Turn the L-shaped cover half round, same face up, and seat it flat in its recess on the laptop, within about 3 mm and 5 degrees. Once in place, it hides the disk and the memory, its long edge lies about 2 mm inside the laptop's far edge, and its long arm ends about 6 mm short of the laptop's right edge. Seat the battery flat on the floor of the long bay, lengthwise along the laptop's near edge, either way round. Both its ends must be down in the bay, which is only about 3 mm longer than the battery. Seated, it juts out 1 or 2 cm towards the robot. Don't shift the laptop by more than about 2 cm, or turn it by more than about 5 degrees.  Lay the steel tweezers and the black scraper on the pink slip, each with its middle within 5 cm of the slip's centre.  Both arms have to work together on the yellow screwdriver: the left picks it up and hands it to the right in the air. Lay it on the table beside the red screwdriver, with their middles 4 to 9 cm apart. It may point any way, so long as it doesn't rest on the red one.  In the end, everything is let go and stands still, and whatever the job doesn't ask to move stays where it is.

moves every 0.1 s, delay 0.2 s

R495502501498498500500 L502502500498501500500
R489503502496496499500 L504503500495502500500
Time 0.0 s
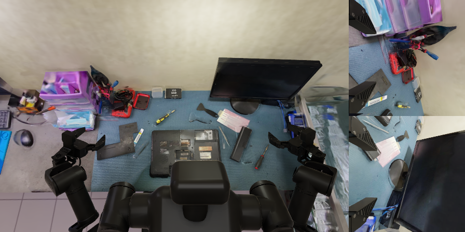C567 R623755342470558576593499537108e606736220 L396759338527559576594502466108e418741221

R477506505491492498489 L509506499490505499500
R468508508488489497489 L513508499486507499500
R464508510488487496482 L514510500484506499494
R464509510487487496486 L514511501483505499494
R475506507491491497492 L510508501489503499495
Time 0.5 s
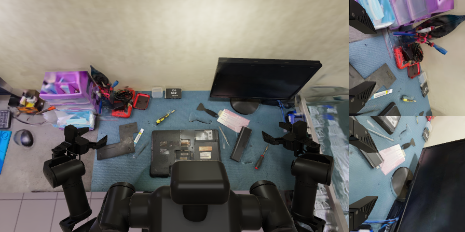C567 R612758344463570561587503549097e615732227 L401762337533572561591492459107e409737225

R475505509492492496489 L511508501490501500494
R470510509490491495492 L514511499486500499495
R473506510492492496493 L512507501489500500500
R474507510492493495489 L512508501489498500495
R471509512491492494491 L514511500487496501500
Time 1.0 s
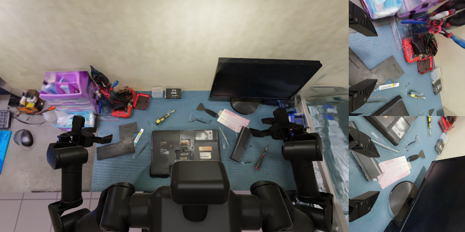C567 R598763347460582542579507561082e626725244 L406767337535583543590482460099e399730235

R472507512492491495493 L513508501489497501500
R473507514493492494490 L512509501493499499500
R484504509496496496492 L506505501494496502500
R480504510495495495494 L507505500491492504500e465447515
R479508511493494494500e495485542 L506502500489490506500e465442520
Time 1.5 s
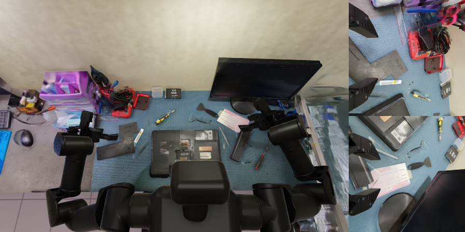C567 R586767352464589526572509569069e628718264 L413773337536588531591475465095e393724244

R471508516494492492492 L512503498487488506494e473451526
R472508518494493491493 L514502498486485507494e480460531
R472507518494493490494 L514501498485484507495e482458529
R476505521496493489492 L512501497485483508500e481453527
R473507522496492490494 L508503497485481509500e484454525
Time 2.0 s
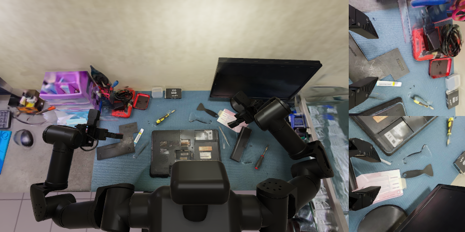C567 R573773358474596511565509575061e624709285 L418777337529593524594477475090e386712250

R470509520496492490495 L504507495484480510500e489464522
R482505513498496493500 L497509493488485508500e494476514
R484504512499496494495 L497510493491489507500e499491510
R484507514499496493495 L502508497494492505500
R478508512498495493500 L507506500495494503500
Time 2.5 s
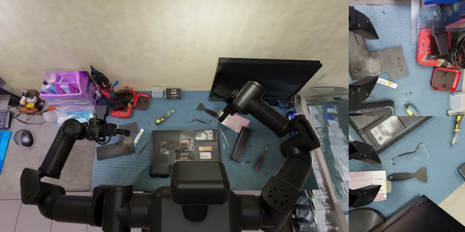C567 R562777366487599504559505581054e611699304 L421779337514598513599486500089e382702257

R483505511498496494500e474486520 L505505501496495503500
R488504510499497495500e479485515 L504504501498496502500
R492502509500497496500 L505504501497495503495
R493502507500498497500 L506504500496495504495
R494502505500498497500 L508504500497496503495
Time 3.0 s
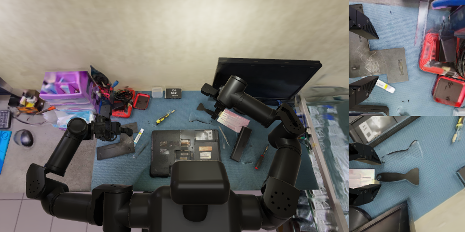C567 R554780370496600500553502584051e599695313 L423781336507600507599492511089e384705260

R495502504 L505503501498496502500
R495502504500499498500 L505503500498497502500
R496501504e493488506 L504502500498497502500e500496506
R497500502e496487505 L505502500498497502500e500495507
R503497504 L504502501497497503500
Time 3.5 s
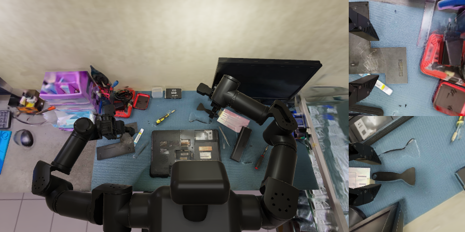C567 R551782371499600499552501586051e595693315 L426783336503600502598497518084e386707263

R501499502 L504503500498498501500
L502501501
Le498494501
Le498495502
hold
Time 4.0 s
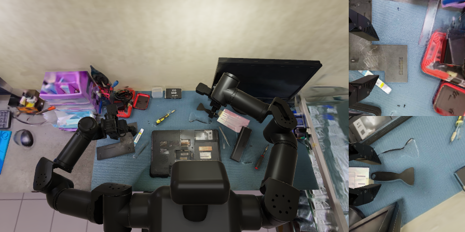C567 R552781372500600500552500585051e594690316 L427784336501600500598499521084e386707265

hold
hold
R501504501 L500507500
R501508503 L500514500
R502507502 L501513498
R502509501 L501511497
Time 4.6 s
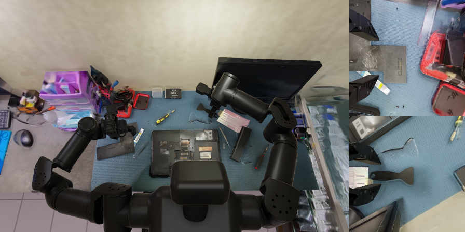C567 R552782373500600500552500586051e593690316 L427786337500600501598500521084e386706265

R501510501e498497501 L500510498e500497503
R501511500e498496502 L500510498e500497503
R503507502 L498507500
R502504501 L499505500
R501505500 L500503500
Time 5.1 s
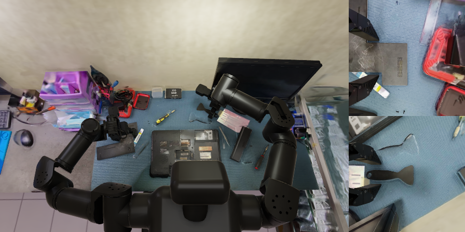C567 R552786374500600500552500586051e592690316 L427791336500600500598500521084e386707265

R500506500
R501507499
R500507500e498496501
R501505500e498494502 Le499495502
R502501501 L499500499500500501495e499495502
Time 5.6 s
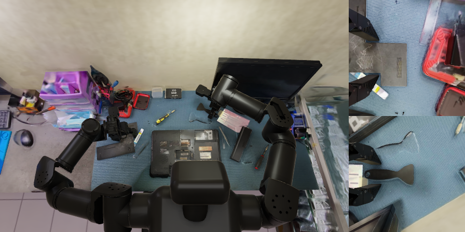C567 R552789374500600500552500585051e592691316 L427791336500600500598499521084e386707266

R502501500 L498499500500500501495
L501499500500501500490
L500499501500500500490
L500500501500500500490
L500500500500500500490
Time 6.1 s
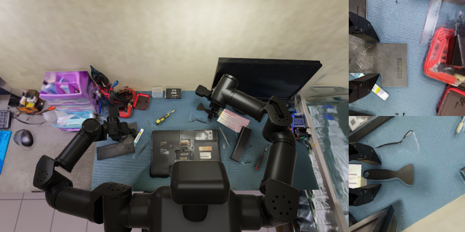C567 R552789374500600500552500586051e591689317 L427791336500600500598500521075e386706266

L500501500500500500490
L500501500500500500495
L500501500500500500495
R501500500500500500495 L500501500500500500495
R501500500500500500495 L500501500500500500505
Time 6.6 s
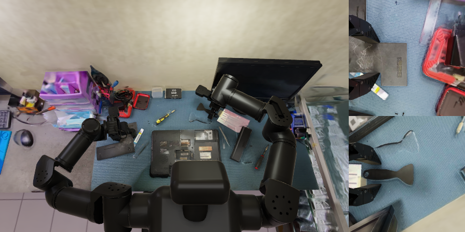C567 R552789374500600500552500586051e591689317 L427791336500600500598500521073e386706266

R501500499500500500495
R501501499500500500490
R501501499500500500495
R501501499500500500490
R501501499500500500490
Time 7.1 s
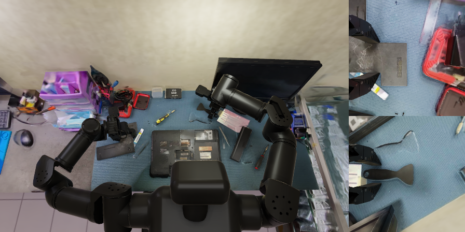C567 R552789374500600500552500586044e592689317 L427791336500600500598500521073e386706266

R501502499500500500490
R502500500500500500490
R502500500500500500490
R502501500500500500495
R502501499500501500495
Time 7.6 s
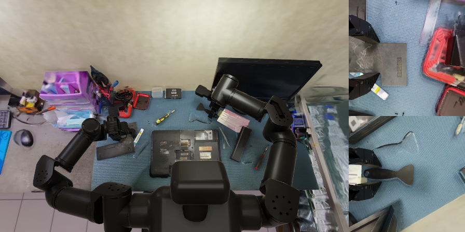C567 R551789374500600500551500586037e592689317 L427791336500600500598500521073e386706266

R502501499499501500495
R501501499499500500505
hold
hold
hold
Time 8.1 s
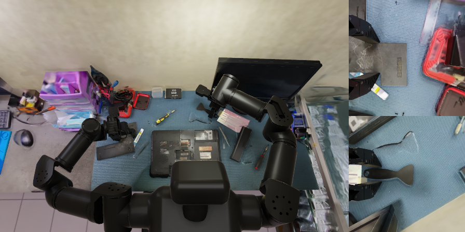C567 R552789374499600500552501586037e592689317 L427791336500600500598500521073e386705266

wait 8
R502494499500500499490 L501492499500500500490
R502487499 L501483499
R511480498500495500490 L509474499500507500490
R522477497501490501490 L517468500501512500490
R535484497501487500490 L525474500501516499490
R537492495501485500490 L526483499501518500490
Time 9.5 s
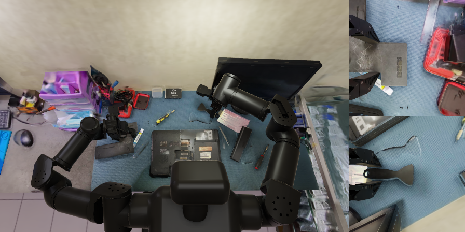C567 R556783372500600499546501589036e597685316 L430783335499600499599501513072e386704267

R528497495500489499490 L519491499500513500490e503495514
R528498494500489499490 L518491499500512499490e503491514
R530497494500486500490 L519489498500515500490
R528498494500490500490 L517492498500513500490
R527498495500490500490 L516494499501513500490
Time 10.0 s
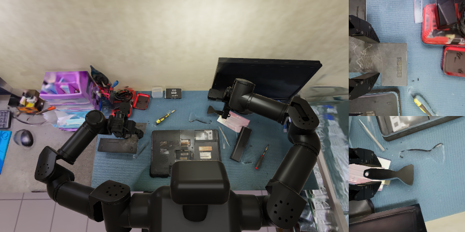C567 R571781370500600500523500597036e611678309 L441777334500600499599500486072e388703274

R530498494500486501490 L518493498501516500490e507493518
R526499495500492500490 L515494498500512500490e504489515
R516505496500496500490 L512495500500513501490
R509511498501494500490 L517496498500517500490
R509515497500496500490 L520496498500520499490
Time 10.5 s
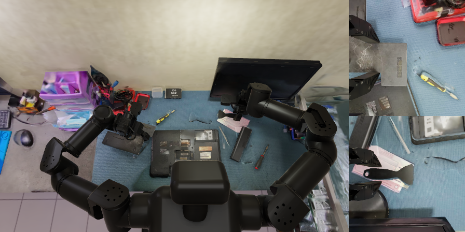C567 R583782368500600500507500600036e620675303 L448775333499600500593501464072e392702282

R505516497 L518497499500520500490e512491521
R500508500500500500515e501509499 L517498499500519500490e512489521
R499502500500500500515e501506499 L515497500501520501490
R497498501500500501512 L515499499501520500490
R499498501500500501505 L516500498500520500490
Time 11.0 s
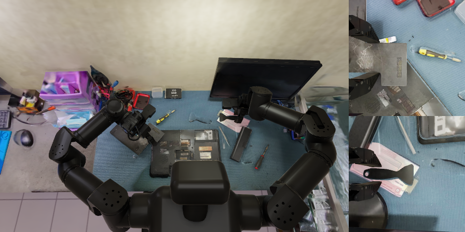C567 R585787367501600500504500600045e621678302 L457774331499600500574500433072e398699292

R499490501 L515497499501520500490
R499482500 L516496499501521500490
R499477495501494500500 L516497497501521501490
R499477488501487500500 L516498497501521501490
R500486481500483500506 L516499496500521500490
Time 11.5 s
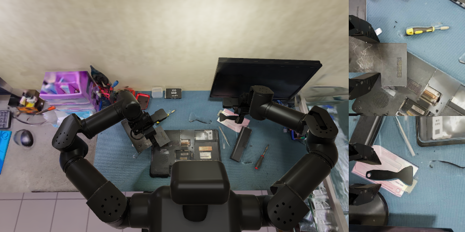C567 R585782366500600500501500600049e623676299 L465774331500600500547500412072e403690300

R501493478500481501506 L517499495500521500490
R502497476500481501507e518502478 L517499494500521500490e509475510
R502498477500481500500 L516500494500521500490e510469510
R500498477500481500506 L512500497500520501490
R500498476500481501500 L513501496500520501490
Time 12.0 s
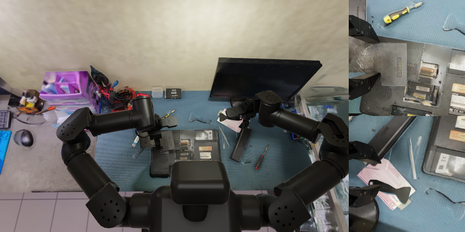C567 R586779356500600500467500595056e631674291 L474775329501600500512500401072e408682305

R501497477500481501506 L514501496500520501490
R502497477500481500500 L514500495500520501490
R501497477500481500505 L514500496500520501490
R501498477500481500500 L514501496500520500490
R501498478500481500506 L514501497500520500490
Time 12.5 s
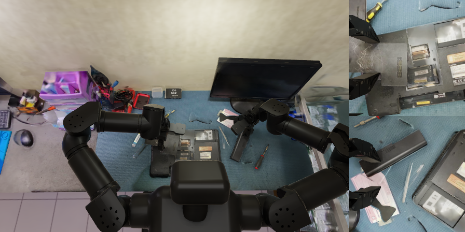C567 R586779343500600499437501577063e636675282 L482775328500600500476500403072e415672309

R501497478500481501500e509507482 L513501497500519501490
R501497479501482501506e508507482 L514501497500519501490
R501498479501482501500 L514501498500519500490
R500498484500486500500 L514500498500520500490
R500498491500492500500 L514500499500519500490
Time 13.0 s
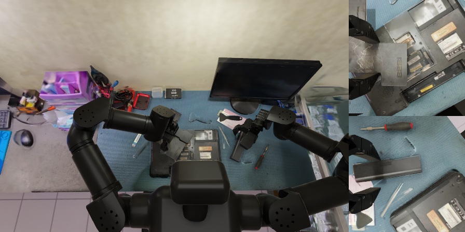C567 R587778332500600500414500551070e640676275 L490776326500600500443500418072e422667312

R500498496501496500500 L515501499500519500490e511500505
R500498499 L515501499500519500490e511503505
R499498501 L517503496499519500490
R499498501 L517503497500519499490
R499498501 L516504497500519499490
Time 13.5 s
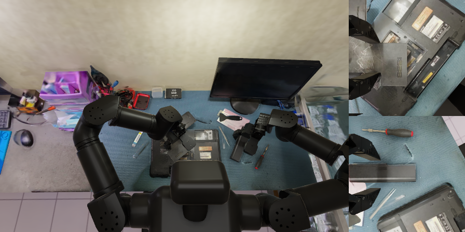C567 R587778329500600500411500545071e640677273 L498776325500600500418500443072e429665315

R499498501 L516504497499519500490
R499498501 L517505497499519500490
R499498501 L515505499499517499490e510512504
L510504499499511499490e503513503
L510503498498508499490
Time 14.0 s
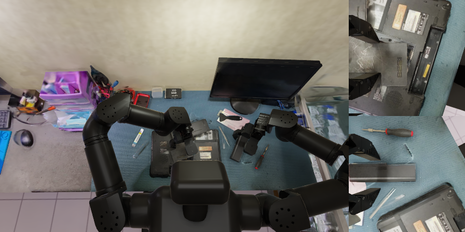C567 R587778329500600500410500544071e640676273 L506778324500600499403500475072e436666317

L510503498499509499490
L509502499499508499490
L507502499499506499490e502511501
L507502500500505499490e500512501
L506501498499503499490
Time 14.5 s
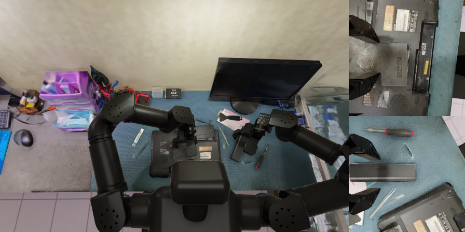C567 R587778329500600500410500544071e640676273 L509779324501600498401500489072e439670318

L505501498499504499490
L506501499499505499490
L506501499499504499490
L504500500e499509500
L503500499e497509500
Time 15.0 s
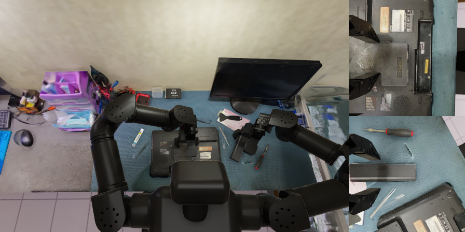C567 R587778329500600500410500544071e640676273 L511780323501600496400501497072e440673319

L502500498
hold
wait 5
R501506500 L502502498
R502511500 L503505497
R502514498 L502505498
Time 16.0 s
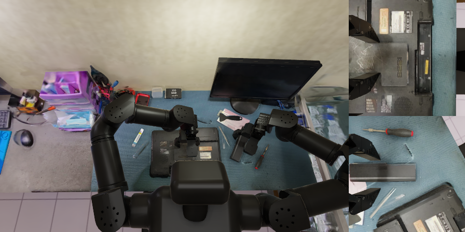C567 R587778330500600501410499544071e640677273 L512780323502600496400502497072e439675319

R501514497 L501504499
R501512498499501500500 L500503500e497510500
R501510498 L500503500e496512499
R501508498 L501502499
R501507498
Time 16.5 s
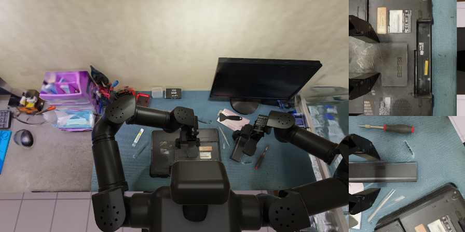C567 R587783330499600501411499545071e640677274 L513782322502600496400502497072e440678319

R501507499
R501508499
R500508499
R500506498 Le497508499
R501504498 L500500501500501500514e497508499
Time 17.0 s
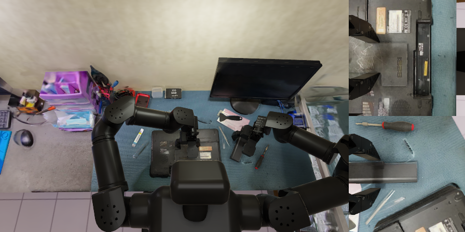C567 R587786330499600500411499545071e639678275 L513782322502600496400502497072e439679319

R501502499 L501500499500500500513
R501502499 L501500500500500500510
R500502499
R500502499
R500502498
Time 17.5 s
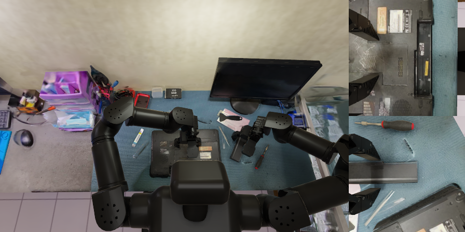C567 R588786330500600500411499546071e639678275 L513782322502600496400502497084e438681318

R500502498
R500502498499500500460
R500502498499500499460
R500501499499500499460
R499501499500500500460
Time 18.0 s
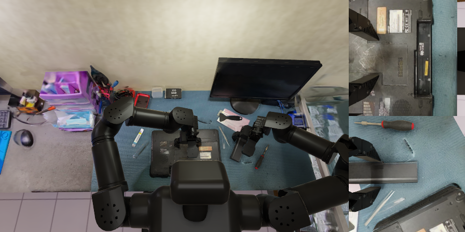C567 R588786330500600500411500546055e639678276 L513783322502600496400502497084e438681318

R499501499500500501460
R499501499500500501460
hold
R500502499
R500502499
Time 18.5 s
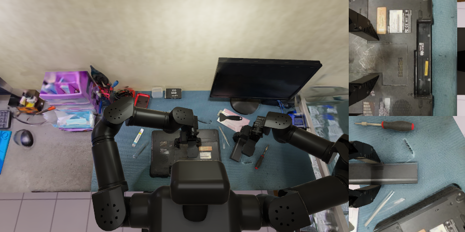C567 R588786330500600500411500546055e639677275 L513783322502600496400502497084e438680318

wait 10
R499493499 L499493500
R499484499 L499485501
R497472499500498500490 L491482510501507500494
R494464501501496500490 L483485520502513500494
R494474502501497501490 L485491519502508500495e490498498
R487487498501491501490 L483494520502509500492e490501498
R480495490501484500490 L479496522501514500493
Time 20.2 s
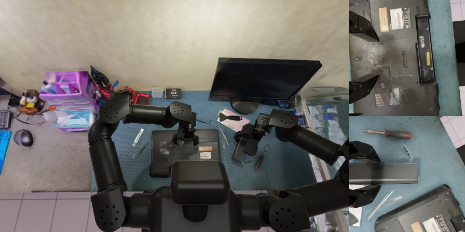C567 R586775328500600499410500543055e640676273 L508776327501600497400501509079e436677318

R483497492501488500490 L483497520501509500495
R482497493500488500490 L483497521502509500491
R479496491500484500490 L478498524501515500493
R482497493500487500490 L482498520501510500494
R483497493500487500490 L482498521502509500492e499502500
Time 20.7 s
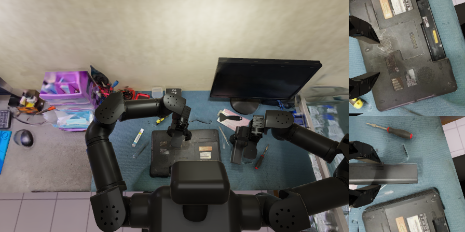C567 R578774323500600499402500520055e639675276 L499775336501600498406502533068e433677317

R478497491501484500490e493503513 L478499523501514500494
R482497492501488500490e495504509 L483500519500509500500
R482499490500488500490 L484500519501509500494
R479499489500483500490 L480502522501514500495
R482498492500487501490 L484500518501509500500
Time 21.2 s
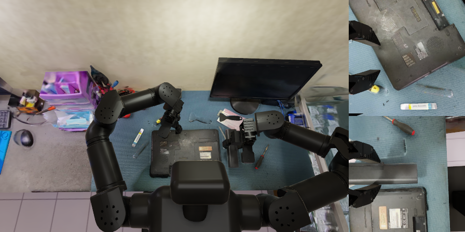C567 R570773319501600500400501499055e636675282 L490776345501600499414501551060e434677318

R483498492500488500490 L486501518500510500494
R479499489500484500490 L480503522500515500495
R482499491500487500490 L485501517500509500500
R482499491500487500490 L488501515500509500494
R477499489500483500490 L482503521500514500495
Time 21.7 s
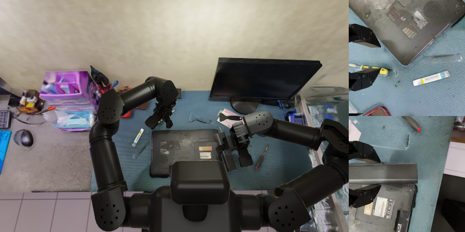C567 R560772314500600500403500474055e631674290 L480777355500600500427500568053e437679318

R472499485500479500490e480505525 L484502517500511500495
R473500486500479500490e478506524 L492501510500507500500
R471501485500480501490 L496500504500504500500e501486500
R471500486500480500490 L498499502e501484500
R472500485500479500490 L497498503
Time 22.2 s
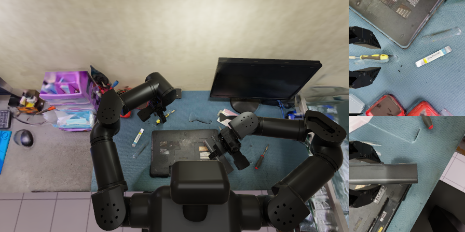C567 R549772308500600500417500445055e621675301 L474779362500600499438501579047e437679318

R472500486500479500490 L498499502
R473500486500480500490
R472500486500480500490e466507520 L500499501
R472500486500480500490e466509518 Le501490500
R471501486500480501490 L500499501e502489500
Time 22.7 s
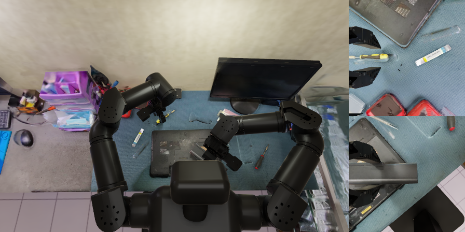C567 R535772301501600500442500419055e606675312 L473778362500600499439500579047e438675318

R472501486500480502490 L498498503
R472502485500480502490 L499499502
R473502486501481502490
R475502487501483502490 L500498501
R482501490500488502490 L500498501
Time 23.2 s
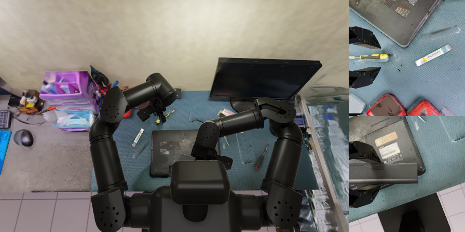C567 R522773294498600501473500404055e590679319 L473778362500600499439500579047e439673318

R485502492500490502490
R487502494500491502490
R488501493500492501490 Le501493500
R490501495500493501490 Le501492500
R491501496500494501490e492511500 L498500501
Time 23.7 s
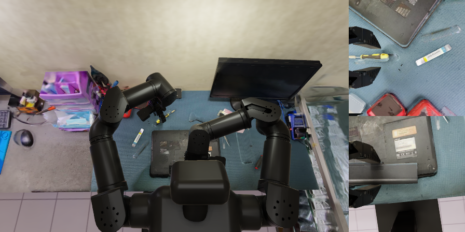C567 R515774290496600500491500400055e580681321 L474778362500600500439500579047e439673318

R493501497500496501490e495512499
R493501495499497501490
R494500496499496501490
R493500496500496501490
R493501497500497501490
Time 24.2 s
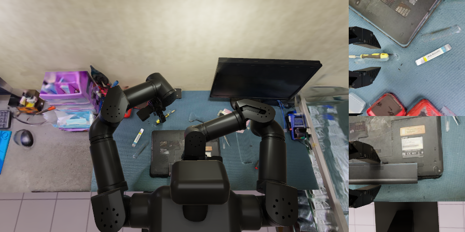C567 R512775289494600500499500400055e576684321 L473778363500600500439500579047e439672318

R496500498
R498500499
hold
hold
R500502500 L500506500
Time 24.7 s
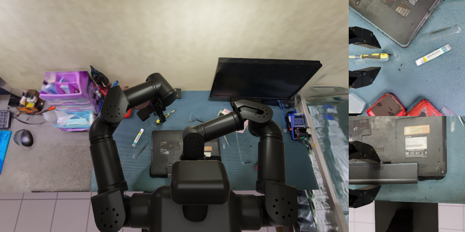C567 R511775288494600500501500400055e575685321 L473778362500600500439500579047e439672318

R501505501500499501490 L501512499
R501508501 L500518497
R500508500 L499518498
R500507499 L498515499
R502504499 L499512499
R504502499 L499510499
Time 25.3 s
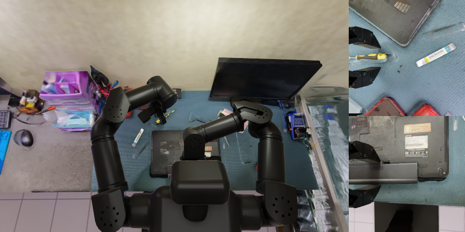C567 R511778289492600500502500400055e576688320 L474784362500600500439500579047e440675319

R504501500 L499509500
R503501500 L499507500
R503501499 L499504499
R503502499500500498490 L499502500
R502503500500500496490e490494502 L499501500500500500460
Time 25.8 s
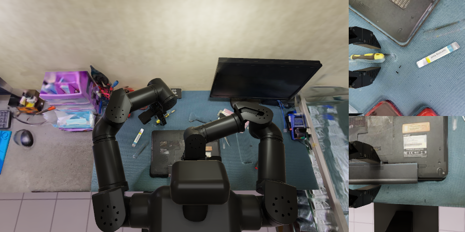C567 R512779289493600500502500400055e576688320 L474788362500600500439500579047e440677319

R500504500500500495490 L499501500500500500460e496504499
R499504500500500496490 L500501500500500500462
R499504500500500496490 L501502498500500499477
R499502500 L500502499500500499477
L500501499500500500477
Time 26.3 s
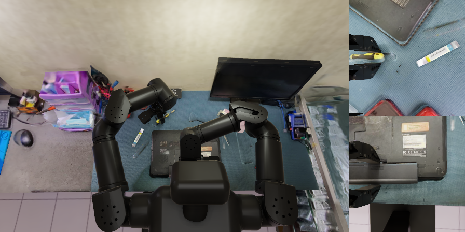C567 R512781288499600499502499400055e572687321 L473788362500600501440499580024e440678319

hold
hold
hold
hold
hold
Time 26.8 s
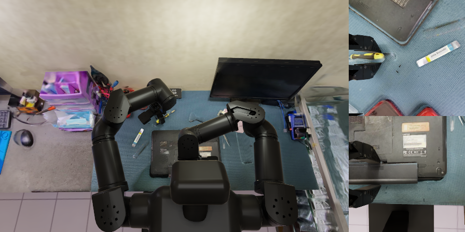C567 R512781288500600499502499400055e570686321 L473788362500600501440499580024e439678319

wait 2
R500500500500500500514 L500496499
R500500500500500500514 L500491499
R500500500500500500513 L501484500
R500501500500500500506 L501479502500499499490
R500493500 L502475501
R500485501 L502473500500498499490
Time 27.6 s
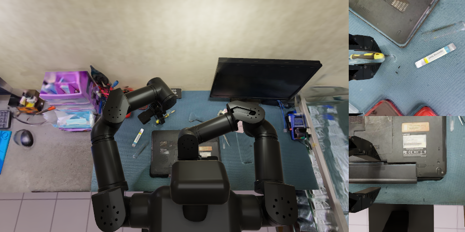C567 R512781288500600499502499400068e571685321 L473783361500600499439500579024e439676319

R506480510498506501500 L505475497498496497490
R512479518496511501500 L507479493497493496490
R517483525494516501500 L508483491496491496490
R517487526493517501500 L508485491496491495490
R519490527493518502500 L508488491497491495490e494489497
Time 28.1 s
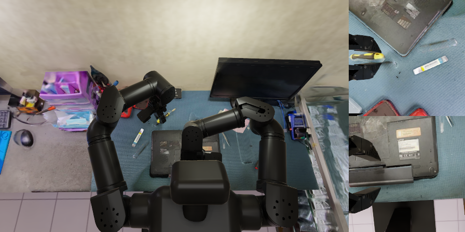C567 R516772293499600493489493401068e579681320 L476773356505600493432508573024e436671318

R519490527493518502500 L507490490497490495490e493489497
R519489527493518502495 L505492490496490496490
R518489526493518503495 L506493489496490495490
R518489527493518504495 L508493490497491494490
R519490527493518504500 L508493489497491494490
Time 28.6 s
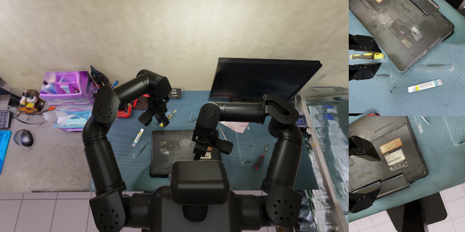C567 R525767306492598481460480411065e595680317 L482769349517598487422521559024e432668316

R518491526494519504500 L510493489497491494490
R517491525494519504500e524492488 L511493489497491494490
R516491524494518505500e521492488 L513494490497491494490
R516491526495518504500 L514495490497491494490
R514492524495518505494 L516495490497491493490
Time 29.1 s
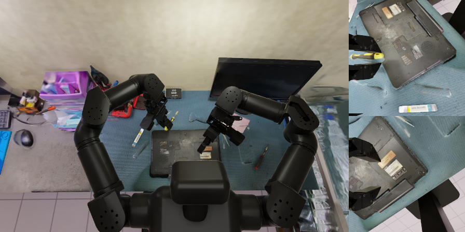C567 R533762318476594475437465431063e608678311 L488766343530594484417534543024e425668314

R512492523495518506495 L517495490497491493490
R509492522496518506494 L519496491498491493490
R506492521496518506500 L520497491498491493490
R503493519496518507500 L522498490497491492490
R503495519496518507500 L524498491498492492490
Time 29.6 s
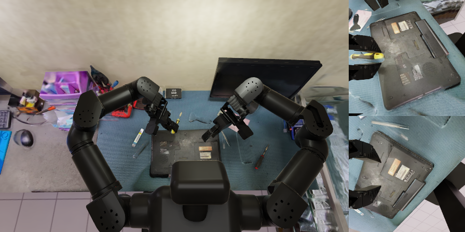C567 R537757329459588477423453456057e617678305 L497764338545588486416547527024e419670311

R500496517497517507500 L526497492498492492490
R497496516497517507500 L528496492498492492490e489515495
R494497512498516507494 L527498494499492492490e491517496
R493499509498514506494 L525498494499494493490
R493499505498511504500 L520498495499496495490
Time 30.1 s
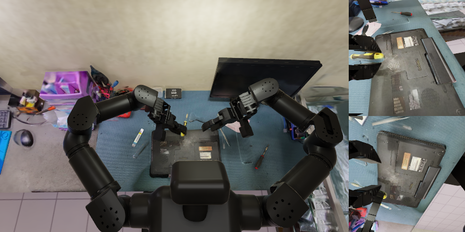C567 R535754339443581489421442483055e623679299 L510764335558581491420559513024e414674309

R492499504499509504500 L516498498500496496490
R492499503499508504500 L513498498500497496490
R493500502499508503500 L510498498500498497490
R494499502500506503500 L508499499500498498490
R495499501500504502500 L506498500
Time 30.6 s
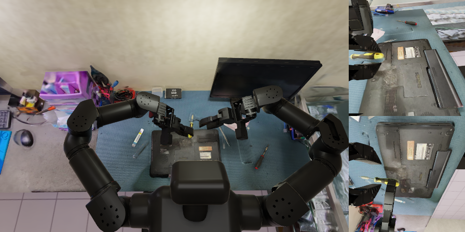C567 R531753342436577498423436498051e627681294 L518763333564577494423564507024e413678308

R496500501500503502500 L506498500500499498490
R497500501500503502500 L506498501500498498490e498506499
R498500501500503501500 L506499499
R497499501500503501500 L507499500500498498490
R498499500 L505498501
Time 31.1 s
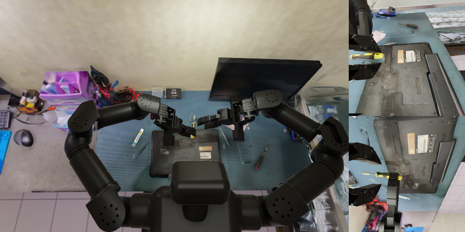C567 R529753343434575502425434502051e629682292 L520763333566575495425566505024e413680308

L502498500
L500498501
hold
L500499502
L500499502
L501499501
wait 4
R495506500
R490511500
R487515499
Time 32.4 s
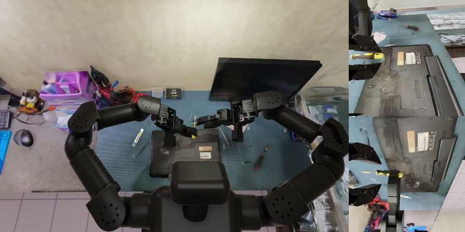C567 R528753344433574504426433504051e629682292 L522763333567574496426567504024e412681308

R488516499
R490515499
R492512499
R494508499
R496507499
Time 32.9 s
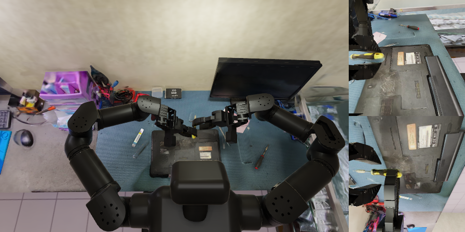C567 R522759344433574504426433503051e627685295 L522763333567574496426567504024e412680308

R496507500
R496507499
R496507499
R496507499
R496507499
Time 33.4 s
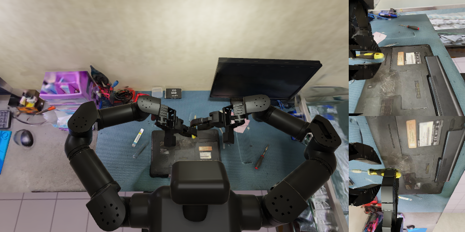C567 R520761344433574504426433504051e625686296 L522763333567574496426567504024e412680308

R498505500500500500460
R500503500500500500460
R500502500500500499460
R499500499499500500476
R498500499499500500479
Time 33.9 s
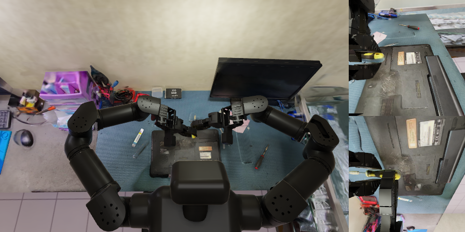C567 R520763344433574504426433504022e625687297 L521763333567574497426567504024e412680308

R498500499500500500479
R498499499500500500479
R498499499
R498500498
R498500498
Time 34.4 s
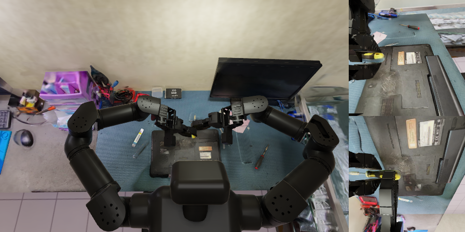C567 R520763344434575504426433504022e625687296 L521763333567575497426567504024e412680308

R498499499
R498499499
R498499499
R498500499
R499500498
R499499499
R498499499
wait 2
R498500499
R498500499 L500499500500500500525
R499499499 L500499500500500500525
L500500500500500500522
L497502501501500501509
L497502501
L497502502
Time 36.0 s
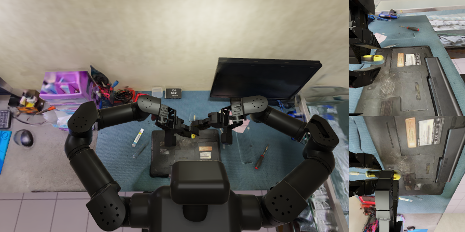C567 R519763344433574504426433504022e625687297 L522762333567574496426568504048e412680308

L496502503
L496502503
L491496503
L485490503
R505500498 L475484504501499502500
R511499497 L469482504501499503500
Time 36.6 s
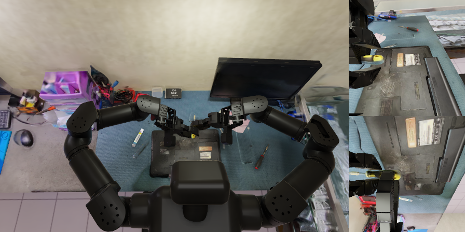C567 R519763344433574504426433504022e625686296 L520760333567574496426568504048e410679306

R514498497 L468482504501498504500
R522498496500501499490 L465489504501497506505
R529498493500502498490 L461496503500496507505e480500482
R534498493500503497490 L459499503500496508500e480503481
R522498495 L475499502500497505500
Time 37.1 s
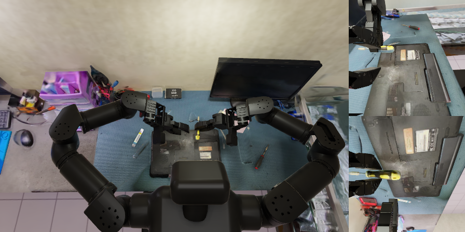C567 R528762341434575504425434505022e629685291 L504753334562578499422562501051e402675300

R523501495500503495490 L475499502500497505500
R529505491499505492490 L466500503501496507500
R535505491499507492490 L459500505501495508500
R522503494500504495490 L474500502500497506500
R522503494499505494490 L474500502500497506507
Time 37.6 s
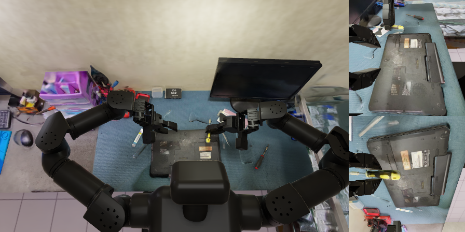C567 R542763337443582507419442511022e636682282 L489752335554584503416554496052e395675292

R529505492498506491490 L466501502500497507507
R536507490498508490490 L459500503499495508505e487505483
R535507490498508491490e510500474 L469500503499496506500e491506487
R535507489498508491490 L480500503500497504500
R535507490497508490490 L482501502500498504500
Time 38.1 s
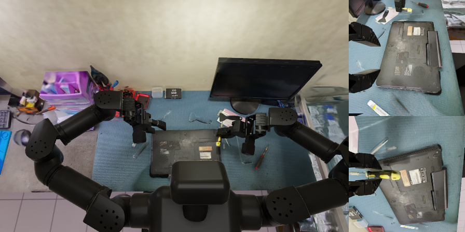C567 R557766333457590510413456521022e640681272 L475751336545589504411546491058e390674286

R535506489497508490490 L487501502500498503500
R534506490497508491490 L493502501
R535507489497508491490 L495502501
R535508489496507490490 L496502500
R536508489495507490490 L496502500
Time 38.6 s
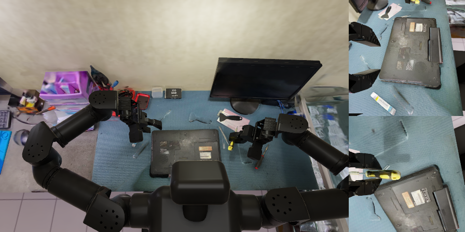C567 R575770328474596510410472535022e643679262 L472750336543590505410543489058e389675284

R535507489495508491490 L496503501
R535509489495508491490 L495503501
R534511488495508491490 L495503501
R532511489496507492490 L495502501
R525515492497506494490 L495502501
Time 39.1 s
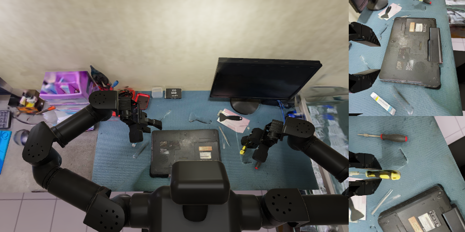C567 R592774322492600504413491548022e644678257 L472750336543590505410543489058e389675284

R518518495497504496490 L495503501
R511514496498502497490 L495503501
R506512498 L495503501
R503513498 L495502500
R503514498499501499490 L495502500
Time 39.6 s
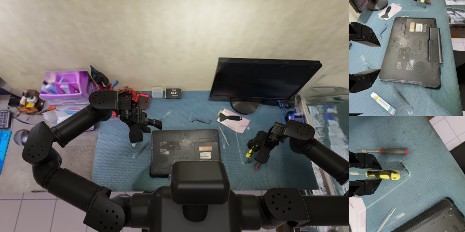C567 R600780320499600501415499553022e645679256 L472750336543590505410543489058e389675284

R503511499 L497502500
R501509500 L497502501
R501508500 L497502501
R501507499 L497502500
R501507499 L497502500
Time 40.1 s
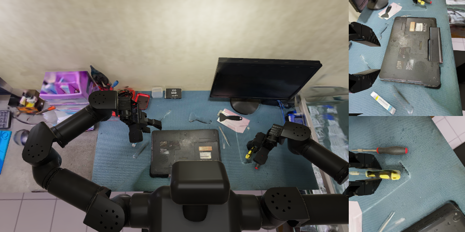C567 R601785319500600500415500553022e644680257 L472750336543590505410543489058e389675284

R501507500 L497502500
R501506500 L497502500
R501504500500501500517 L498502500
R501502500500500500517 L498502500
R501501500500500500515 L498501500
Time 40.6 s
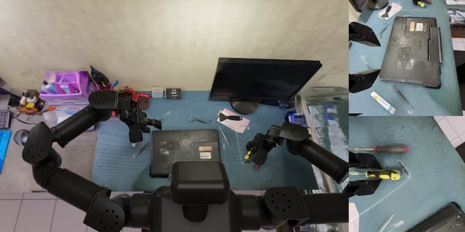C567 R601787319500600500416499554023e644680258 L472751336542590505410543489058e389675284

R501501500500500500507 L498501500
L498501500
L498501500
hold
hold
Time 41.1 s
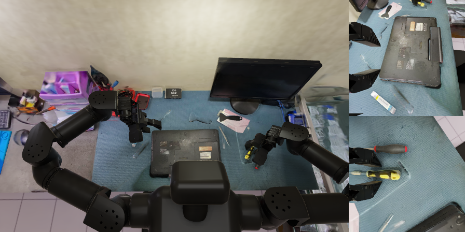C567 R601787319499600500416499554038e644680258 L472751336542590505410543489058e389675284

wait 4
R500492500
R500483500
R494476506500495500500
R487474510501490500500
R479484515501485500500
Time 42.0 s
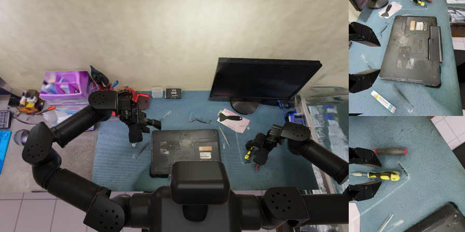C567 R601783319500600499414501551038e644680259 L471751336542591505410542489058e389675284

R476494516501482500500
R475499517501481500495
R476499516501481500495
R475499516501480500494
R475499517501480500500
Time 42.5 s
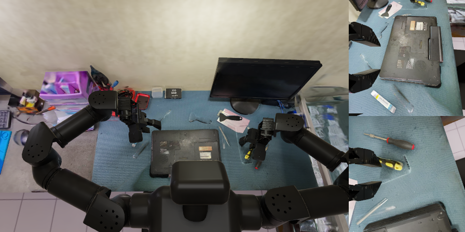C567 R590779325500600499403500522035e641682270 L471751336542591505410542489058e389675284

R475499517501481501500
R475499517500481501500
R476499517500482500495e481511530
R478499516501484500495e481511526
R483500510501489500500
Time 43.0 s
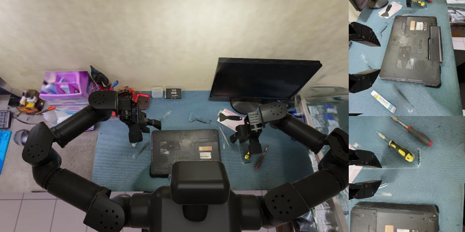C567 R578780332500600499401500487031e633685285 L471751336542591505410542489058e389675284

R487500507500491500500
R488499508500491500500
R489499508501492500500
R491498507501494501500
R493498506501495501500
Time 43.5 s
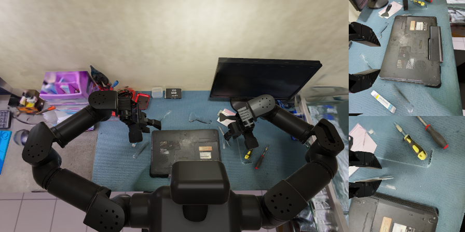C567 R571780335500600499405500470027e627688294 L471751336542591505410542489058e389675284

R495498506501496500500
R494499504500496500500
R494499504500496500500
R494499505501496500500
R495498504
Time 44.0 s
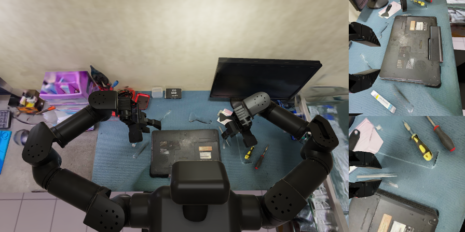C567 R568780337500600499407500462027e624688297 L471751336542591505410542489058e389675284

R497498503
R499498502
R499498502
R499498502
R499498502
R499498502
R499498502
R500499501
hold
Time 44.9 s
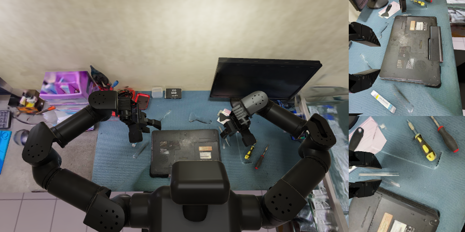C567 R567780338500600500408500460027e622688298 L471751336542591505410542489058e389675284

hold
R501505500
R501510499499499500500
R501513498
R500512499
R500510499
R500508499
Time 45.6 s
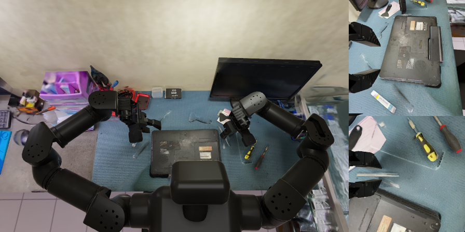C567 R568784338500600500409500460027e622690299 L471751336542591505410542489058e389675284

R500506500
R500506500
R499506500
R499507499
R499506500
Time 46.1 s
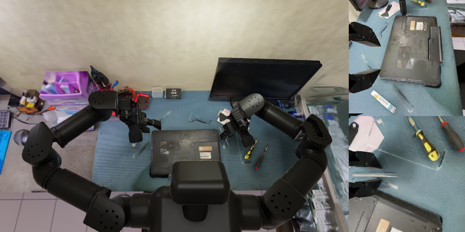C567 R568787338500600499409500459027e621691299 L471751336542591505410542489058e389675284

R500504500
hold
R500501500500500500494
R500501500500500500494
R499500500500500500488
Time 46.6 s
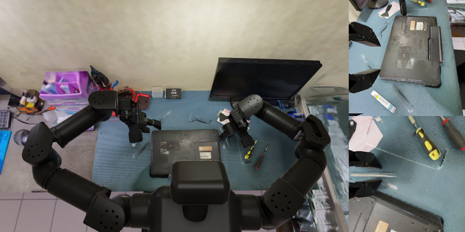C567 R568788338500600499409500459026e621692299 L471751336542591505410542489058e389675284

R499500500500500500488
R499501499500500500489
R500501499500500500491
R500501499500500500493
R500501499500500500494
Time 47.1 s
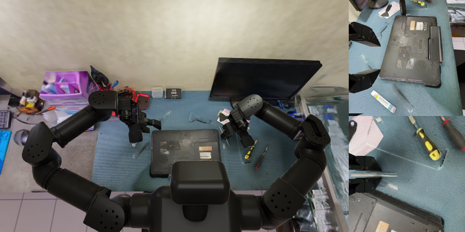C567 R568788338500600500409500459011e621692299 L471751336542591505410542489058e389675284

R500501499500500500495
R500501499500500500495
R500501499500500500504
hold
hold
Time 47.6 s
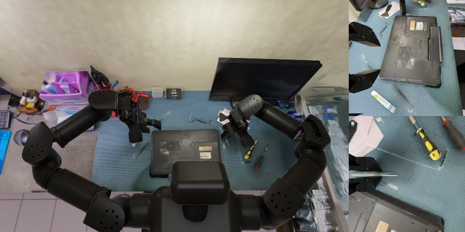C567 R568788338500600500409500459010e621692299 L471751336542591505410542489058e389675284

hold
R500493500500500500490
R500485500
R504479505500495500491
R508477509500489500491
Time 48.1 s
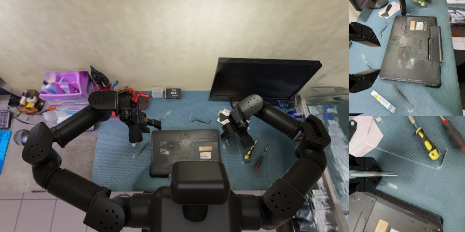C567 R567786338500600500409500459010e621691299 L471751336542591505410542489058e389675284

R510484514501485500491
R510492517501483500491
R511498516501482500491
R510499515501482501491
R508498514500482501491e498487504
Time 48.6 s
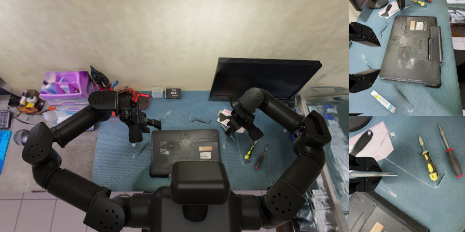C567 R573781343501600499423500436010e619688302 L471751336542591505410542489058e389675284

R510496514501480500491e501478504
R513497515501479499491
R516497514501479498491
R516498513501480498491
R516499513500481499491
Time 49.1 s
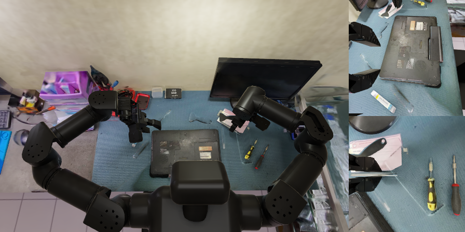C567 R577781349499600499448499415010e618682303 L471751336542591505410542489058e389675284

R517499512500482499491e503478499
R517499513501483499491e503481498
R512498508501490498491
R509503505500495499491
R505507505500496500491
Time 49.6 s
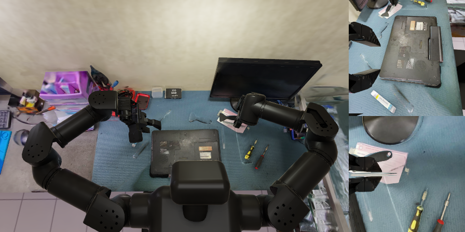C567 R583781355500600500475499403010e619674303 L471751336542591505410542489058e389675284

R505509505501496499491
R503506502
R502505501
R501505502
R501506502
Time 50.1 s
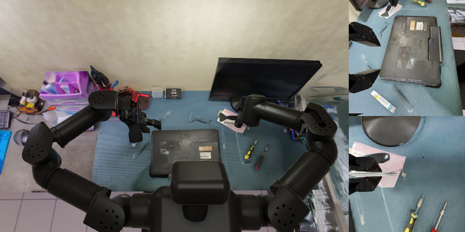C567 R585784356500600500480500402010e619674303 L471751336542591505410542489058e389675284

R501506501
R501506502
R500504502
R500501502
R500499502
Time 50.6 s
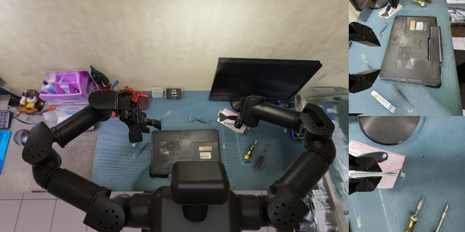C567 R585787356500600500480500402010e619675303 L471751336542591505410542489058e389675284

R500499502
R501499502
R501499502
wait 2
R500499501500500500514
R500499501500499500514
R500499501500499500512
R500500500500500500505
hold
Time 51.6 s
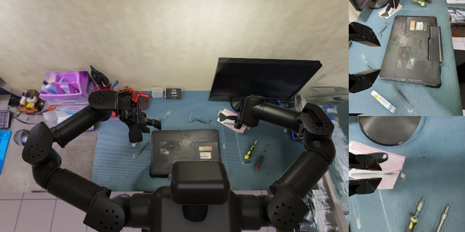C567 R585787356500600500481500402022e619675303 L471751336542591505410542489058e389675284

hold
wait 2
R500493499
R501485500
R505473497
R510464494
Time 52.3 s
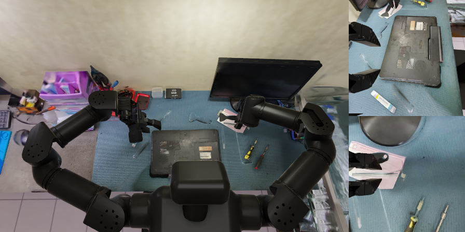C567 R584785356500600500481500402022e620673302 L471751336542591505410542489058e389675284

R520461486500500500510
R528462480501500500510
R533465476501501500514
R531467476501500500509
R523476483501500500508
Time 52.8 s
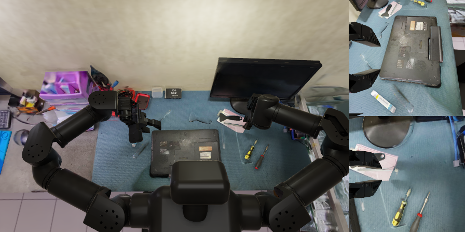C567 R595767348500600499481499402032e629666292 L471751336542591505410542489058e389675284

R514484489
R506492495
R502497498
hold
hold
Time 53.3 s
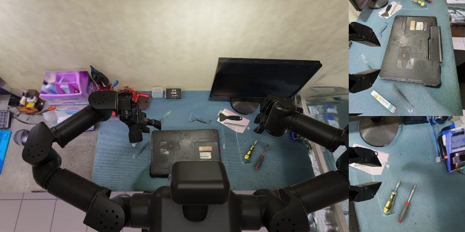C567 R602760343500600500481500402040e636665281 L471751336542591505410542489058e389675284

hold
hold
hold
hold
hold
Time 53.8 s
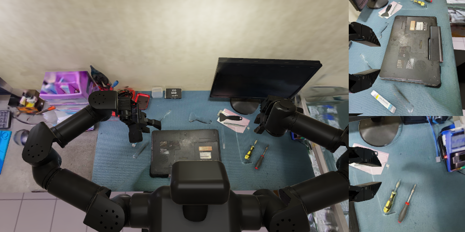C567 R602760343500600500481500402040e636665281 L471751336542591505410542489058e389675284

hold
hold
hold
hold
hold
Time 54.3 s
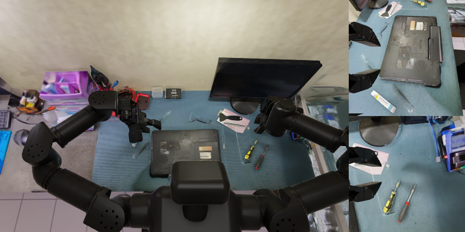C567 R602760343500600500481500402040e636665280 L471751336542591505410542489058e389675284

hold
hold
hold
hold
hold
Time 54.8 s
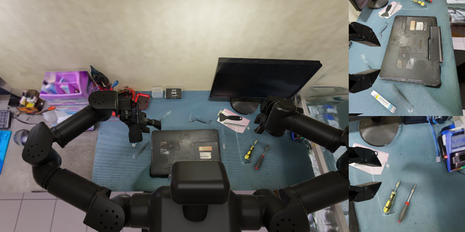C567 R602760343500600500481500402040e636665280 L471751336542591505410542489058e389675284

done
